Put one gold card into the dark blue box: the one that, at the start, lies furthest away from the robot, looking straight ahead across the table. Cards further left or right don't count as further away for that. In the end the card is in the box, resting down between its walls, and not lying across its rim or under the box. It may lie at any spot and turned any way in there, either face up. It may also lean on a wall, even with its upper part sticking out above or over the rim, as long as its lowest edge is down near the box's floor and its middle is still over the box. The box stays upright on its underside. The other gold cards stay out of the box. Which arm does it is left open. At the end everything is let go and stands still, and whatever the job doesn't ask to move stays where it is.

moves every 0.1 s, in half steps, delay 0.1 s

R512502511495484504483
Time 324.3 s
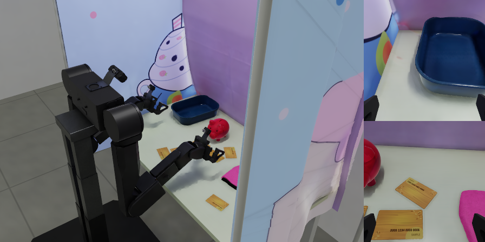C534 R543777598575536556561496421099e458789518 L477775692575534556560498420099e378789631

R526504519487470508483
R552498513480468503492
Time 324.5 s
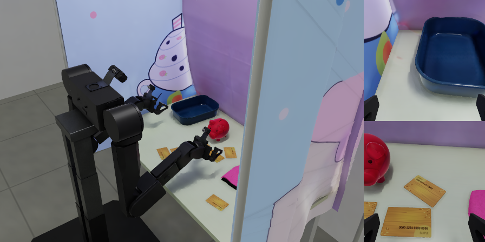C534 R543778601566540564571497429081e464787516 L477775692575534556560498420099e378789631

R553498516483468503500
R545510516483468507500
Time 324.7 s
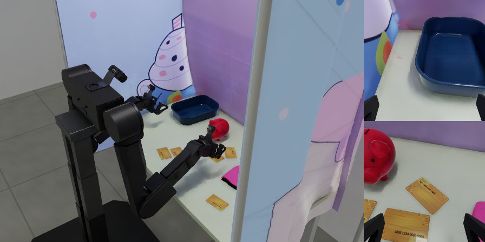C534 R548776603557544569579494439081e474784514 L477775692575534556560498420099e378789631

R541518518481468509500
R548516515481468506500
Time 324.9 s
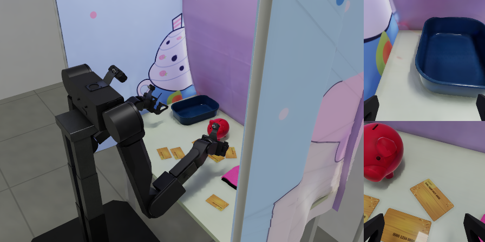C534 R549778605548548573585494448081e481782513 L477775692575534556560498420099e378789631

R547520514481468509500
R546526511480468508500
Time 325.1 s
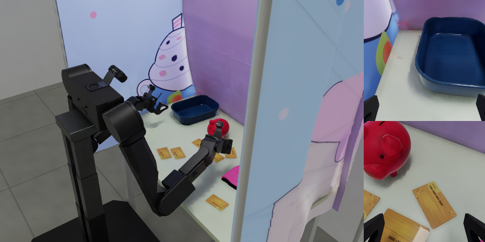C534 R553779609534554577593494463081e492776512 L477775692575534556560498420099e378789631

R546528511480468508500
R544530507481474509500
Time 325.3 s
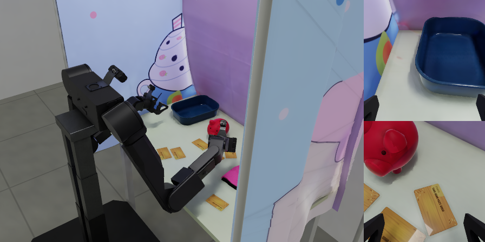C534 R555781612522559577597494477081e501771514 L477775692575534556560498420099e378789631

R540526502484480508500
R530526500487482508500
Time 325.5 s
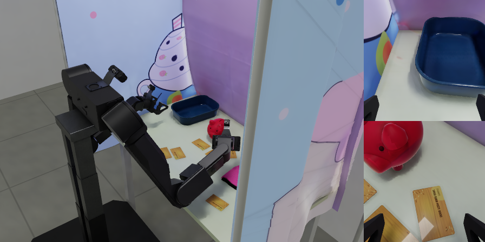C534 R558783613513563576599495486081e507767516 L477775692575534556560498420099e378789631

R525518493489492505500
R523512492492496504500
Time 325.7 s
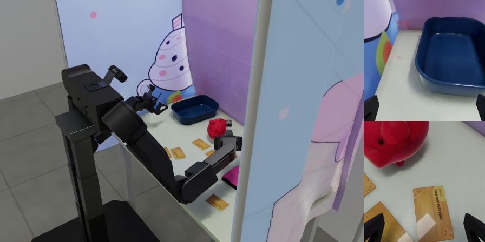C534 R560785614509566575600497491081e510764517 L477775692575534556560498420099e378789631

R515512496493490503500
R521512498493490503500
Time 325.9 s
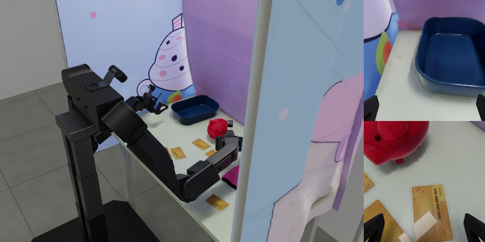C534 R560786614505567574600498496081e512763519 L477775692575534556560498420099e378789631

R524508495493492503500
R522510494492492504500
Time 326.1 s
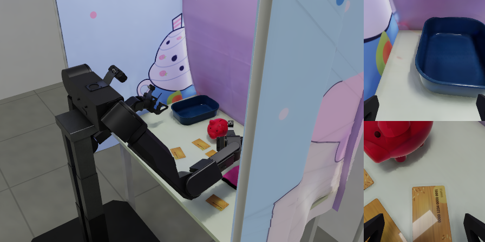C534 R561787615501568573600498500081e515761520 L477775692575534556560498420099e378789631

R519510494492492504500
R517504493
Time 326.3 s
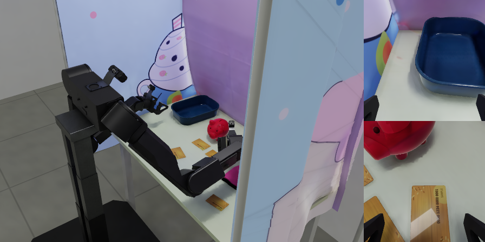C534 R561788615497570571600500505081e517759522 L477775692575534556560498420099e378789631

R513500492
R509500491
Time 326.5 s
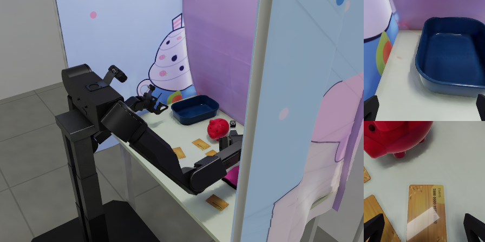C534 R562788615497570571600500504081e517758523 L477775692575534556560498420099e378789631

R509500491
R509498491
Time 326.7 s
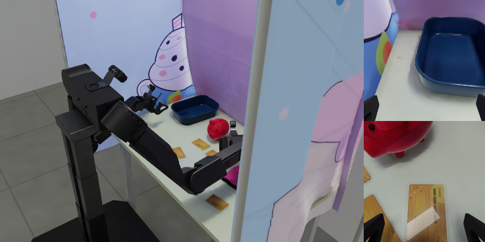C534 R562789615497571571600500504081e518758522 L477775692575534556560498420099e378789631

R507496493
R505496496
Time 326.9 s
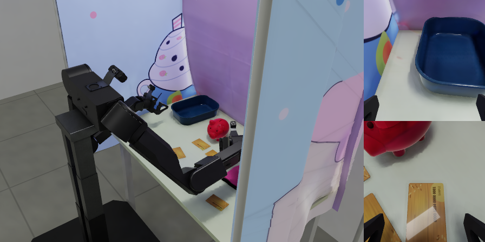C534 R563789615497571571600500504081e518758522 L477775692575534556560498420099e378789631

hold
hold
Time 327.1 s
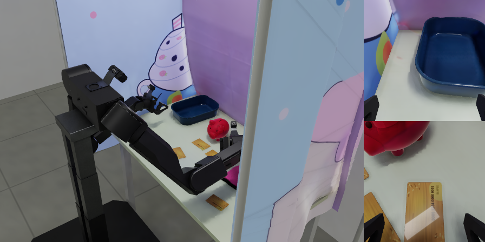C534 R563788614497571571600500504081e518757522 L477775692575534556560498420099e378789631

hold
R499518512
R499534522
R497544525
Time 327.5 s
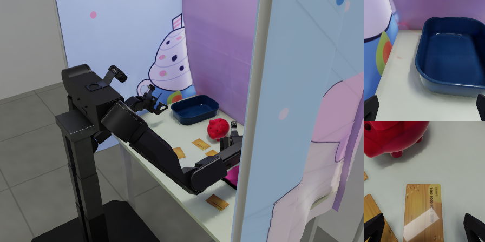C534 R565790614499571571600499503081e518757522 L477775692575534556560498420099e378789631

R490538527
R483530534
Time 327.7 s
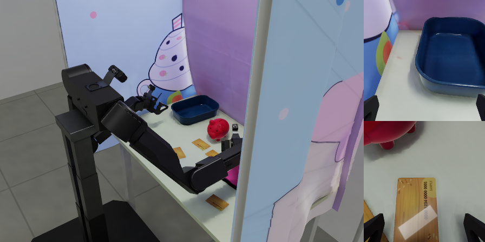C534 R565794615499571570600499502081e518757524 L477775692575534556560498420099e378789631

R483524530
R486516522
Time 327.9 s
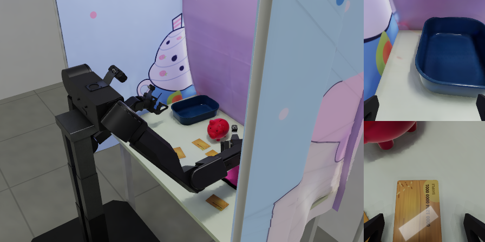C534 R565796616499571570600499503081e518758525 L477775692575534556560498420099e378789631

R489514519
R489516519
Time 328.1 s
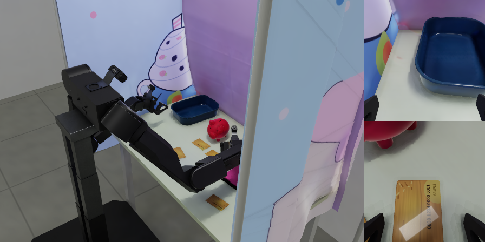C534 R565797617499571570600500502081e518758525 L477775692575534556560498420099e378789631

R486520519
R484522518
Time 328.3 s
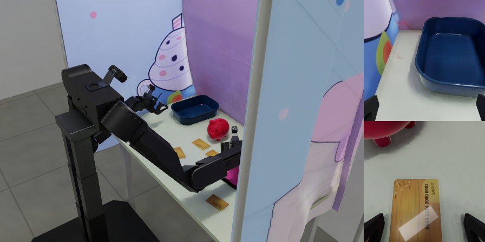C534 R565798617499571570600499502081e518758526 L477775692575534556560498420099e378789631

R484520518
R485516517
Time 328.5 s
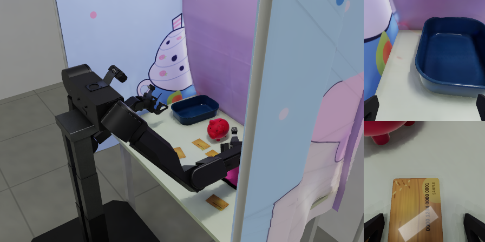C534 R565799617499571571600499502081e518758526 L477775692575534556560498420099e378789631

R485512517
R483512517
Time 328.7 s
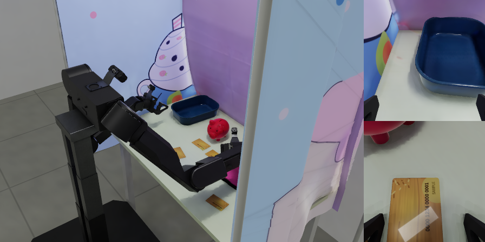C534 R565799617499571571600499503081e518758526 L477775692575534556560498420099e378789631

R483512517
R483510517
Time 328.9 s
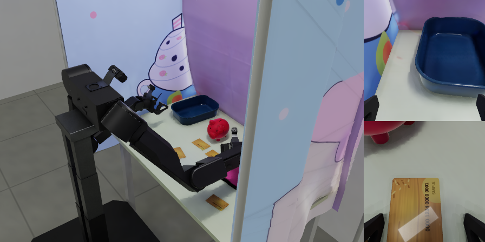C534 R565799617499571571600499503081e518758526 L477775692575534556560498420099e378789631

R484510515
R486510509
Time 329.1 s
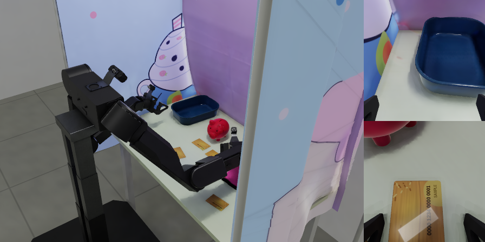C534 R564799618498570571600499503081e518758527 L477775692575534556560498420099e378789631

R493510503
R496508499
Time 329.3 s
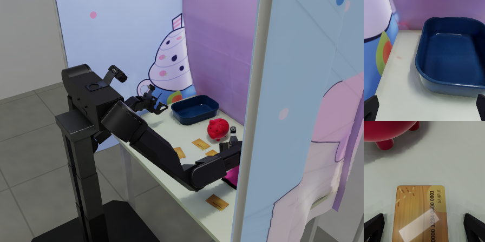C534 R564799619498570571600500504081e518758528 L477775692575534556560498420099e378789631

R496506499
R497506500
R497504500
R497504500
R497504500
R497504500
R497504500
R497504500
R497504500
R497504500
R497504500
R497504500500502500495
R497504500500500500495
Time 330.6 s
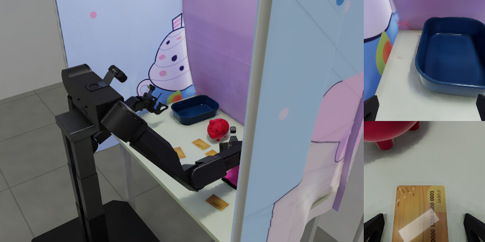C534 R564799619498570571600500504081e518758528 L477775692575534556560498420099e378789631

R496504499500500500491
R497502498502502501491
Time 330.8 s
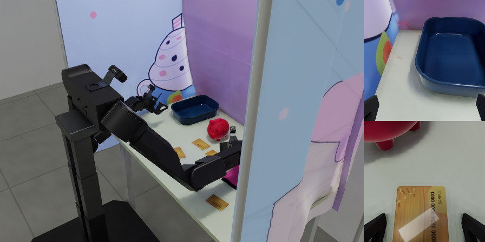C534 R564799620498570571600499504074e518758528 L477775692575534556560498420099e378789631

R496502495500500500491
R497502493502500501491
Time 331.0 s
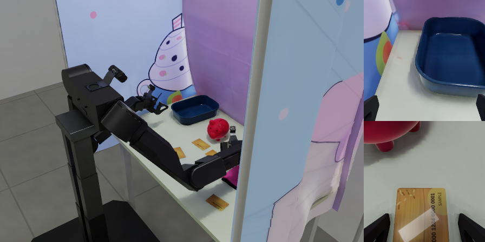C534 R563799620498570571600499504067e518758528 L477775692575534556560498420099e378789631

R499502494502502501491
R500502493500502500491
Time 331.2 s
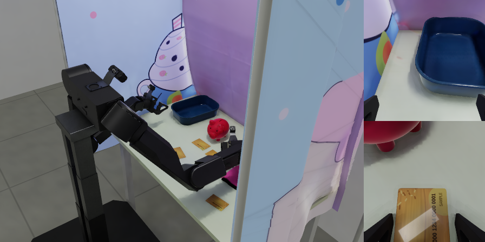C534 R563799620498570571600499504059e518758528 L477775692575534556560498420099e378789631

R499502492502500501491
R499502492500500500491
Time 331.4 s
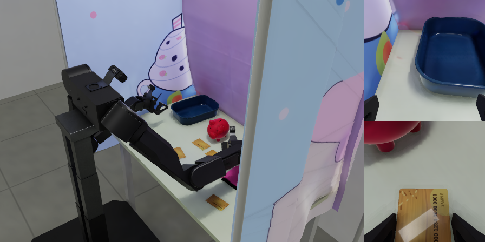C534 R563799620498570571600499504053e518758528 L477775692575534556560498420099e378789631

R501502491500502500491
R500502493500502500495
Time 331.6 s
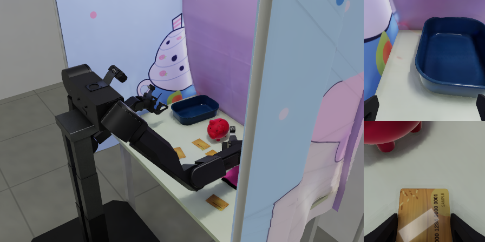C534 R563799620498570571600499504053e518759528 L477775692575534556560498420099e378789631

R499504492499500502495
R503490500503500500495
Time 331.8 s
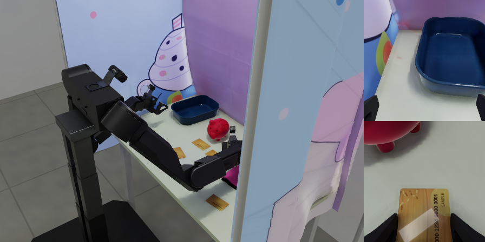C534 R563799620498570571600499503053e518759528 L477775692575534556560498420099e378789631

R510480507507500500506
R507454507513500499500
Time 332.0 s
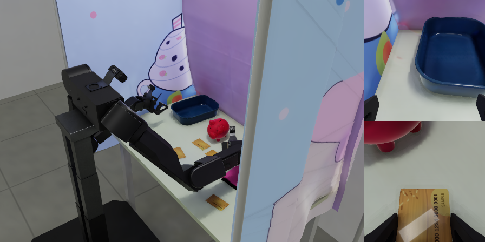C534 R563799620497569572600499504053e518759528 L477775692575534556560498420099e378789631

R511432505517502500500
R507400493514500498500
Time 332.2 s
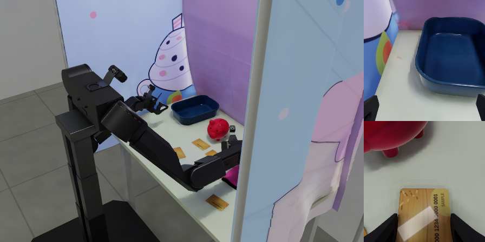C534 R562795622496565575600502504053e517759527 L477775692575534556560498420099e378789631

R505380476505500496500
R504368478504502491500
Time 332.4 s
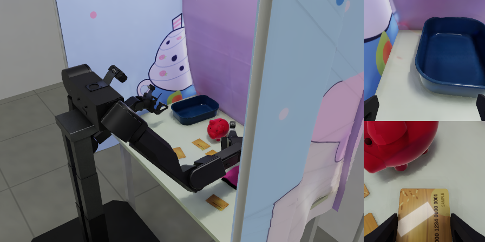C534 R561786620494565576600504504053e517759525 L477775692575534556560498420099e378789631

R495366489505500489500
R472374522504496488500
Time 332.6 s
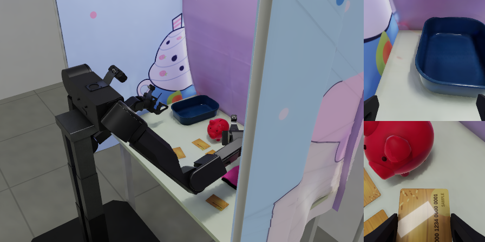C534 R560775618495565576600504503053e517758523 L477775692575534556560498420099e378789631

R465382541501496486500
R458400561504494488500
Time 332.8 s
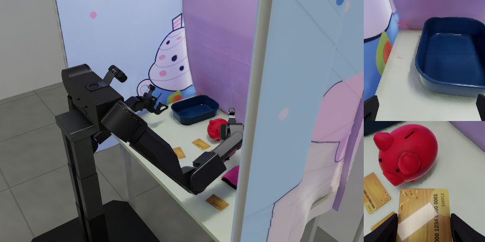C534 R557768619497568573600502501053e518757523 L477775692575534556560498420099e378789631

R459414574505494486500
R451434581504492488500
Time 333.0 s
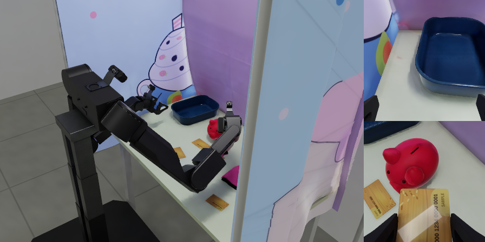C534 R554762624499568573600500502053e519757527 L477775692575534556560498420099e378789631

R468452554504492491500e520478527
R477456552504496491500e524472525
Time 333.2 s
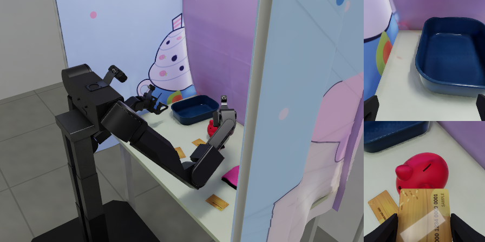C534 R549760631498567574600499505053e519757531 L477775692575534556560498420099e378789631

R479464556499498487500
R470460569501496488500
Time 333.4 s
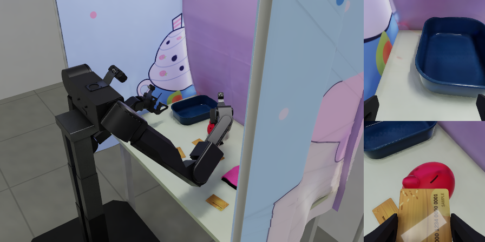C534 R548760634500570572600496503053e520756533 L477775692575534556560498420099e378789631

R472460556505494494500
R468464561506492492500
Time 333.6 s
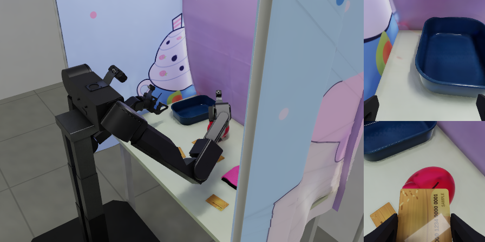C534 R544759640499569572600496505053e521756537 L477775692575534556560498420099e378789631

R475474561501498488500e514476545
R465472579501496491500e514474559
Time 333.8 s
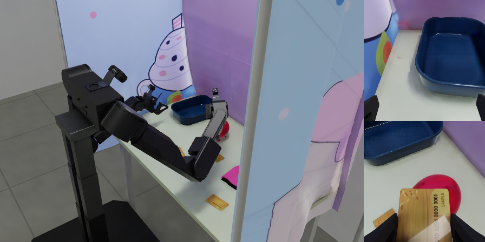C534 R543760643502570571600494504053e521755541 L477775692575534556560498420099e378789631

R472470559501492491500
R478476558502496494500
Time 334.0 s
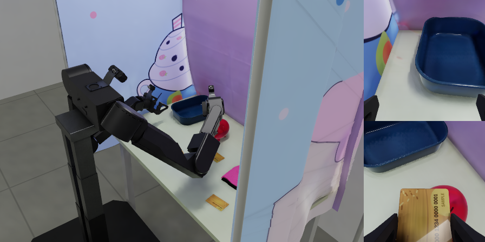C534 R538759650500570571599492508053e521754545 L477775692575534556560498420099e378789631

R485490561500500493500
R470490579501496496500
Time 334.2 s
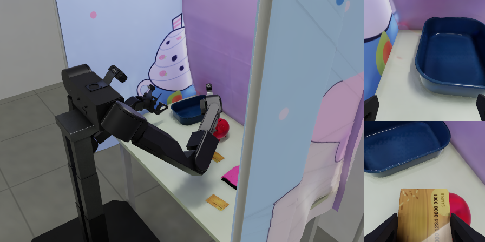C534 R538761654503572570599490506053e521754549 L477775692575534556560498420099e378789631

R475482558501496496500
R486482554500498493500
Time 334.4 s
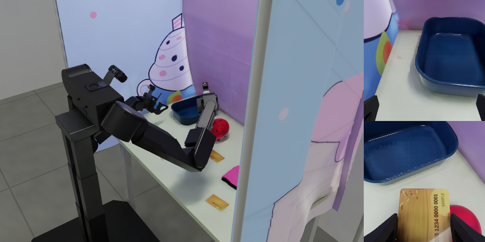C534 R533761660501572569599490509053e520754554 L477775692575534556560498420099e378789631

R488490561500500490500e505474551
R474494577499496494500
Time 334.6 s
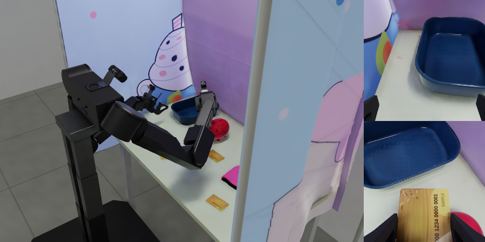C534 R533763664504573569599488507053e519753558 L477775692575534556560498420099e378789631

R478486558501494496500
R488488553501498496500
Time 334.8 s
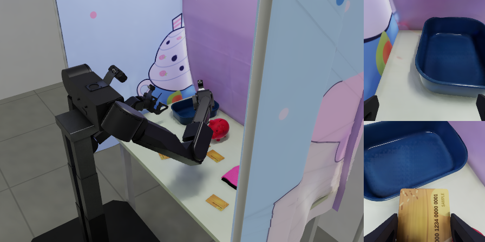C534 R528764670502573568599488510053e519752562 L477775692575534556560498420099e378789631

R492496559499500492500
R476500577499498492500
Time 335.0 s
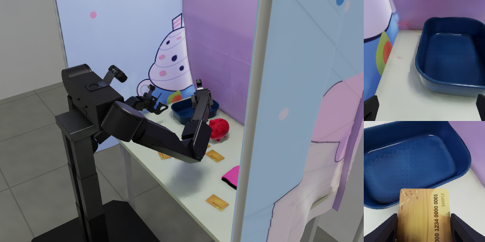C534 R529767673505574567599486509053e518751567 L477775692575534556560498420099e378789631

R477488560500496493500
R484490553
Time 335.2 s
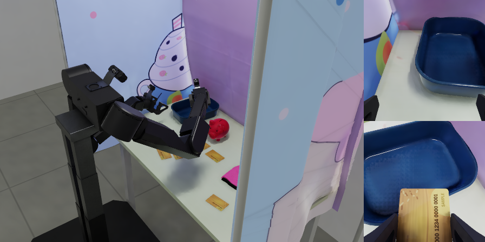C534 R524768680504574567598485511053e516750571 L477775692575534556560498420099e378789631

R495498558499500492500
R488504568496500492500
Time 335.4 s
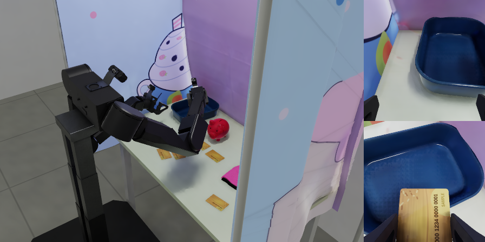C534 R525770682505575566598484510053e515749574 L477775692575534556560498420099e378789631

R481492558
R490490545
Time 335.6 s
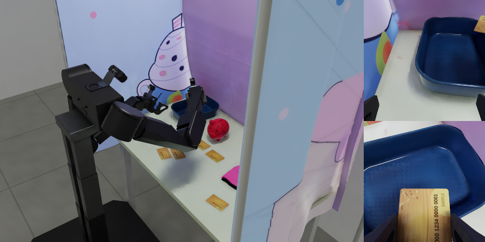C534 R520772690505576565598483512053e513747580 L477775692575534556560498420099e378789631

R506492536500500493500
R503492537497500493500
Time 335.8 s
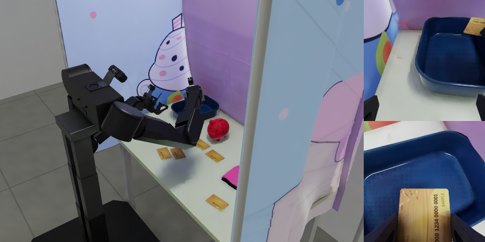C534 R521774691506576565598482511053e512746583 L477775692575534556560498420099e378789631

R495484538499498494500
R497480535502498494500e503460530
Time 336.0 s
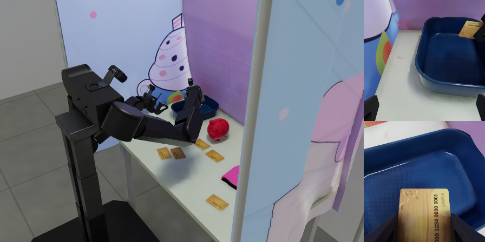C534 R520775694506577564598482512053e511744585 L477775692575534556560498420099e378789631

R503482527502500494500e508460523
R506482522
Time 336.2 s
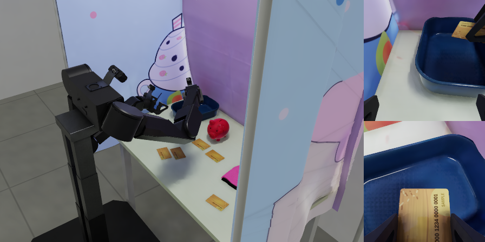C534 R519776696508577564597480512053e511742587 L477775692575534556560498420099e378789631

R504480522
R500480524
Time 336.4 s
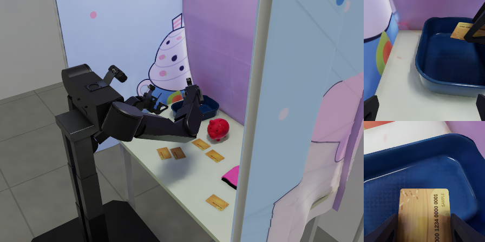C534 R520778697508577563597480512053e511741588 L477775692575534556560498420099e378789631

R497478528502498494500
R501474523
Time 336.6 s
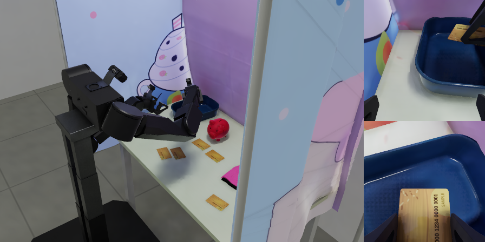C534 R519778698507577563597481512053e511741590 L477775692575534556560498420099e378789631

R504470518
R508470513
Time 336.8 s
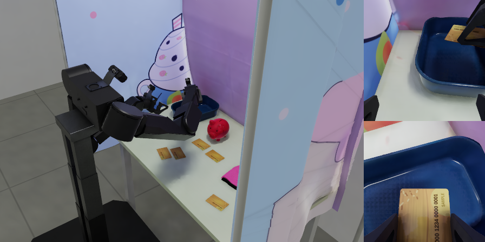C534 R518778699507577563597481512053e510740590 L477775692575534556560498420099e378789631

R508470513
R508470513
R508470513
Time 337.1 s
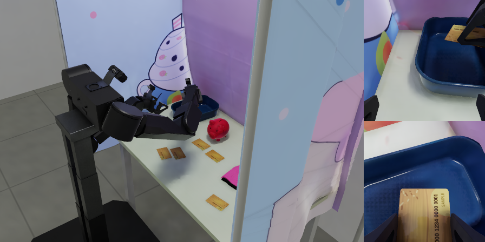C534 R519778699508577563597480512053e510739591 L477775692575534556560498420099e378789631

R502476511
R498488506
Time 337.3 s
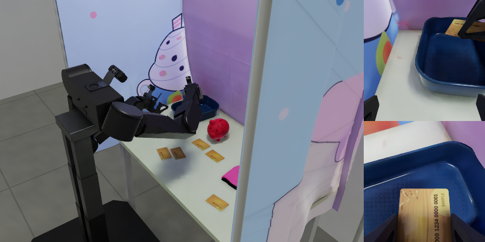C534 R519775700509576564597479512053e511738591 L477775692575534556560498420099e378789631

R498498503
R500498500
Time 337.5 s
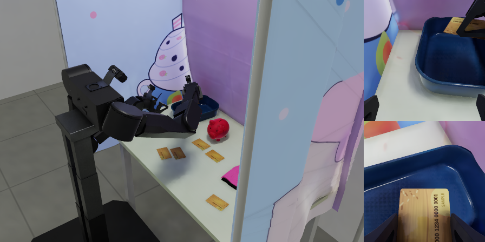C534 R519775700509576564597479512053e511738591 L477775692575534556560498420099e378789631

hold
R499526502
R498552503498498499500
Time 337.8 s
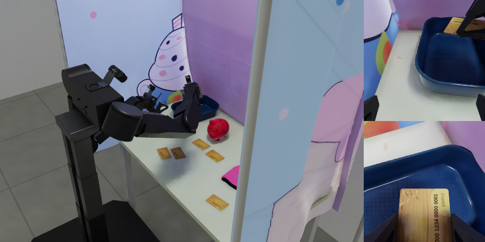C534 R519775701509575565597478513053e510738592 L477775692575534556560498420099e378789631

R497570498494500501500
R497552493494502501500
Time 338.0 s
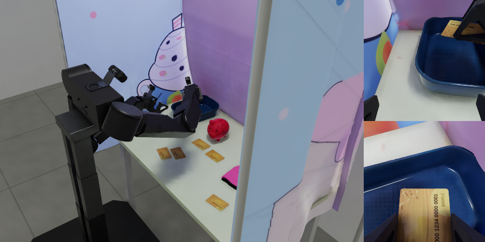C534 R520780702510575565596477513053e510738593 L477775692575534556560498420099e378789631

R496546492
R492550494
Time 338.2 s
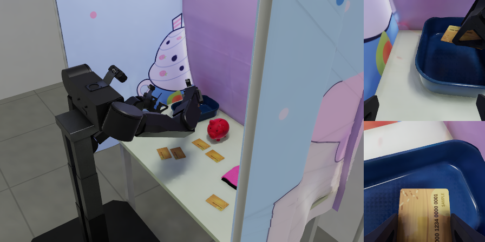C534 R520781702510575565596476513053e509738593 L477775692575534556560498420099e378789631

R491556491495500504500e492504504
R491552489495500504500e495502504
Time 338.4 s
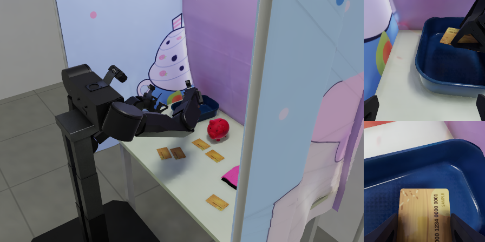C534 R520785702510575565596475513053e508738594 L477775692575534556560498420099e378789631

R495542489495502504500
R497526493
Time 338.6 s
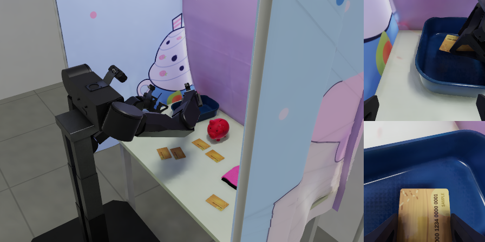C534 R520788701511576564596475514053e508737594 L477775692575534556560498420099e378789631

R496526495
R492526497
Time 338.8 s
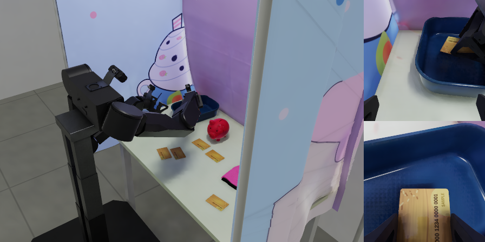C534 R520789701511576564596476513053e508737595 L477775692575534556560498420099e378789631

R492530494
R495530494
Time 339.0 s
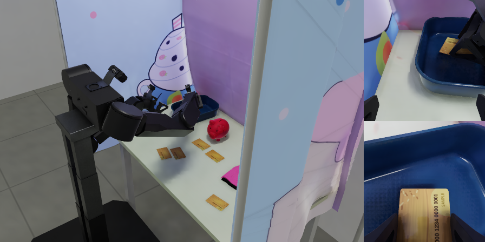C534 R520790702511576564596476513053e508737595 L477775692575534556560498420099e378789631

R493526493
R492522494
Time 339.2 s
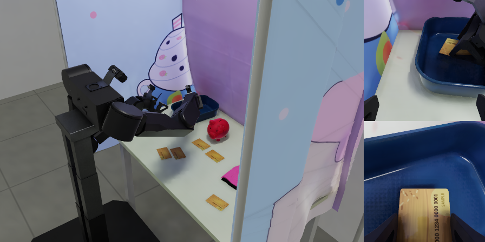C534 R520791702511576564596476512053e507737595 L477775692575534556560498420099e378789631

R489518495
R489518495
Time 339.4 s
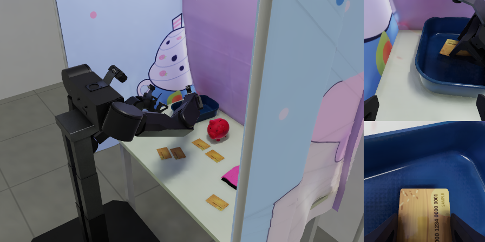C534 R520791702511576564596476512053e507737595 L477775692575534556560498420099e378789631

R489516495
R490516493
R491516496
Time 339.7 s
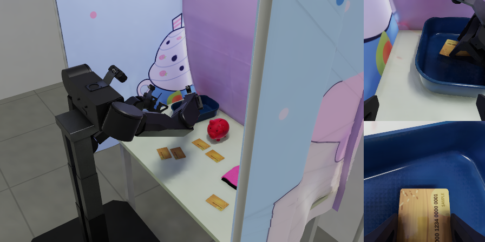C534 R520792701510576564596477512053e507738595 L477775692575534556560498420099e378789631

R494510498
hold
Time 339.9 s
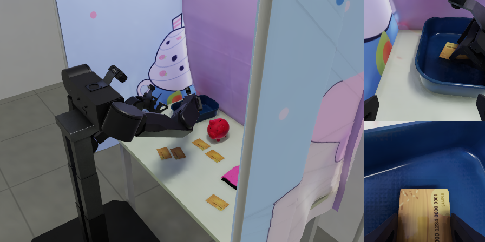C534 R519793701510577563597477513053e507738595 L477775692575534556560498420099e378789631

hold
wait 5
R500500500500498500514
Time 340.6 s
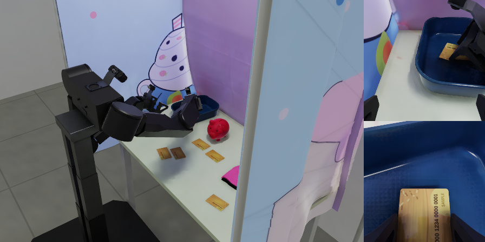C534 R519793701510577563597477512053e507738595 L477775692575534556560498420099e378789631

R500500500500500500512
R503498500500500497507
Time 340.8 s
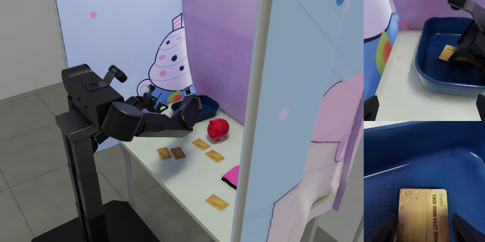C534 R519793701509577563597478513064e507738595 L477775692575534556560498420099e378789631

hold
hold
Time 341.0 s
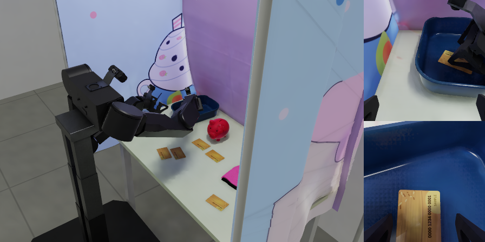C534 R519793701510577563597477513064e507738595 L477775692575534556560498420099e378789631

hold
R500466500
R501434498
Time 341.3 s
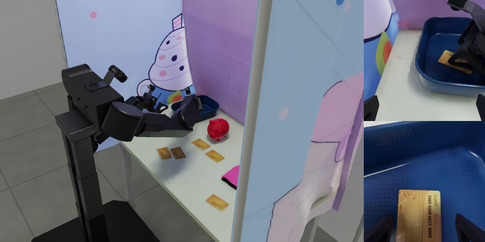C534 R519793700510579561596477514064e507738595 L477775692575534556560498420099e378789631

R503390507507498500500
R517374500506502499500
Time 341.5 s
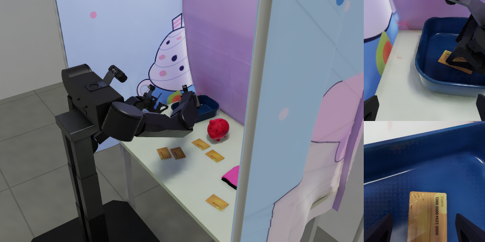C534 R514787701507579561596479516064e508738595 L477775692575534556560498420099e378789631

R533406499508504496500
R526446504510500497500
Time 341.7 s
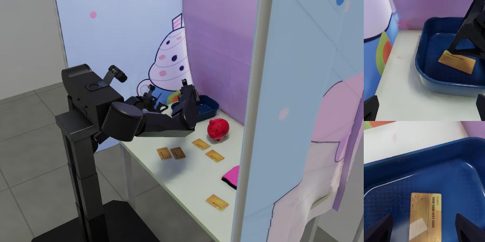C534 R516776702509578562596477515064e509736594 L477775692575534556560498420099e378789631

R518488496
R522494494
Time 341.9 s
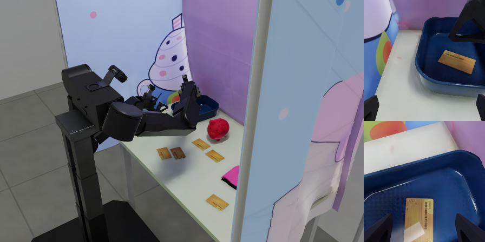C534 R515775702508577563596477515064e510735594 L477775692575534556560498420099e378789631

R520496492
R520494492
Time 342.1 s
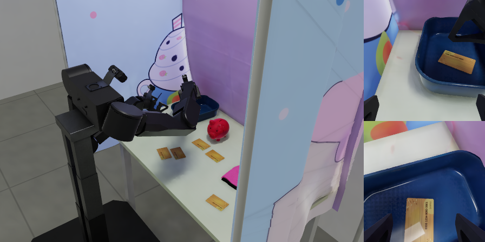C534 R515775702508577563596477515064e510735594 L477775692575534556560498420099e378789631

R520496492
R515496496
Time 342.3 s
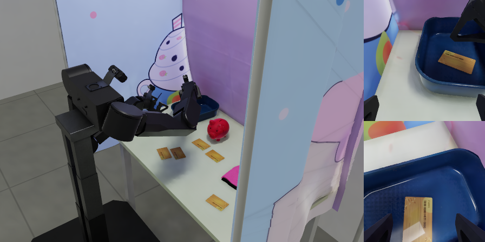C534 R517775701509578563596477514064e511735593 L477775692575534556560498420099e378789631

R504496501
R502494501
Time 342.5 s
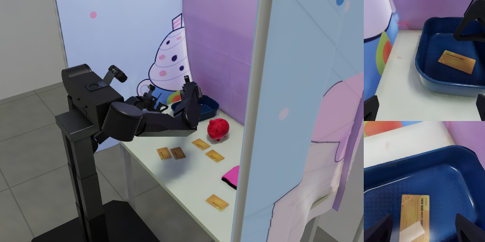C534 R518775701509577563596477514064e511735593 L477775692575534556560498420099e378789631

R502494501
R502496501
hold
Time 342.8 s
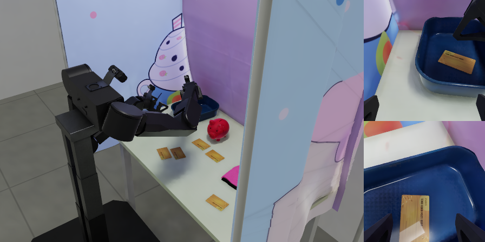C534 R518775701509577563596477514064e511735593 L477775692575534556560498420099e378789631

hold
hold
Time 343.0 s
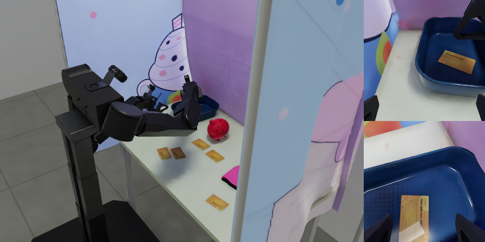C534 R518775701509577563596477514064e511735593 L477775692575534556560498420099e378789631

hold
hold
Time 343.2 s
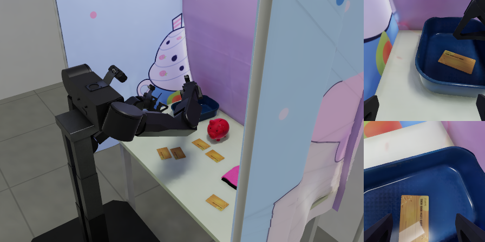C534 R518775701509577563596477514064e511735593 L477775692575534556560498420099e378789631

hold
hold
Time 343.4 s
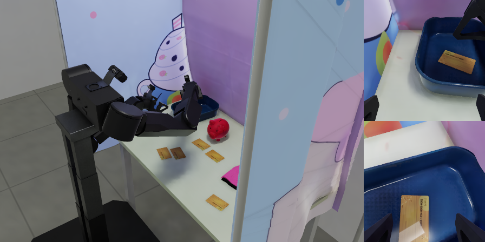C534 R518775701509577563596477514064e511735593 L477775692575534556560498420099e378789631

hold
hold
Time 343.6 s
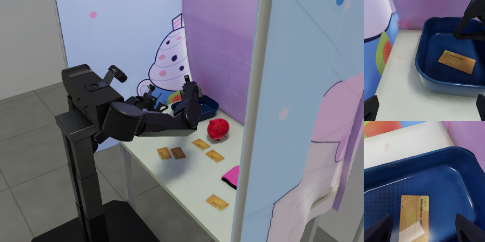C534 R518775701509577563596477514064e511735593 L477775692575534556560498420099e378789631

hold
hold
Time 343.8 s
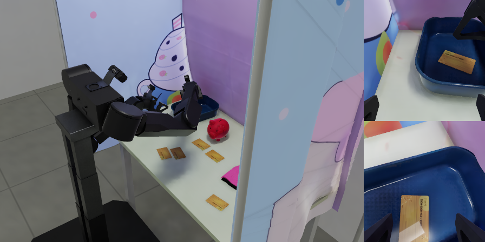C534 R518775701509577563596477514064e511735593 L477775692575534556560498420099e378789631

hold
hold
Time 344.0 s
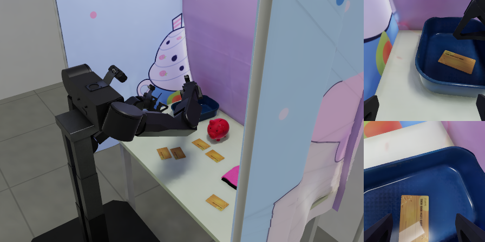C534 R518775701509577563596477514064e511735593 L477775692575534556560498420099e378789631

done
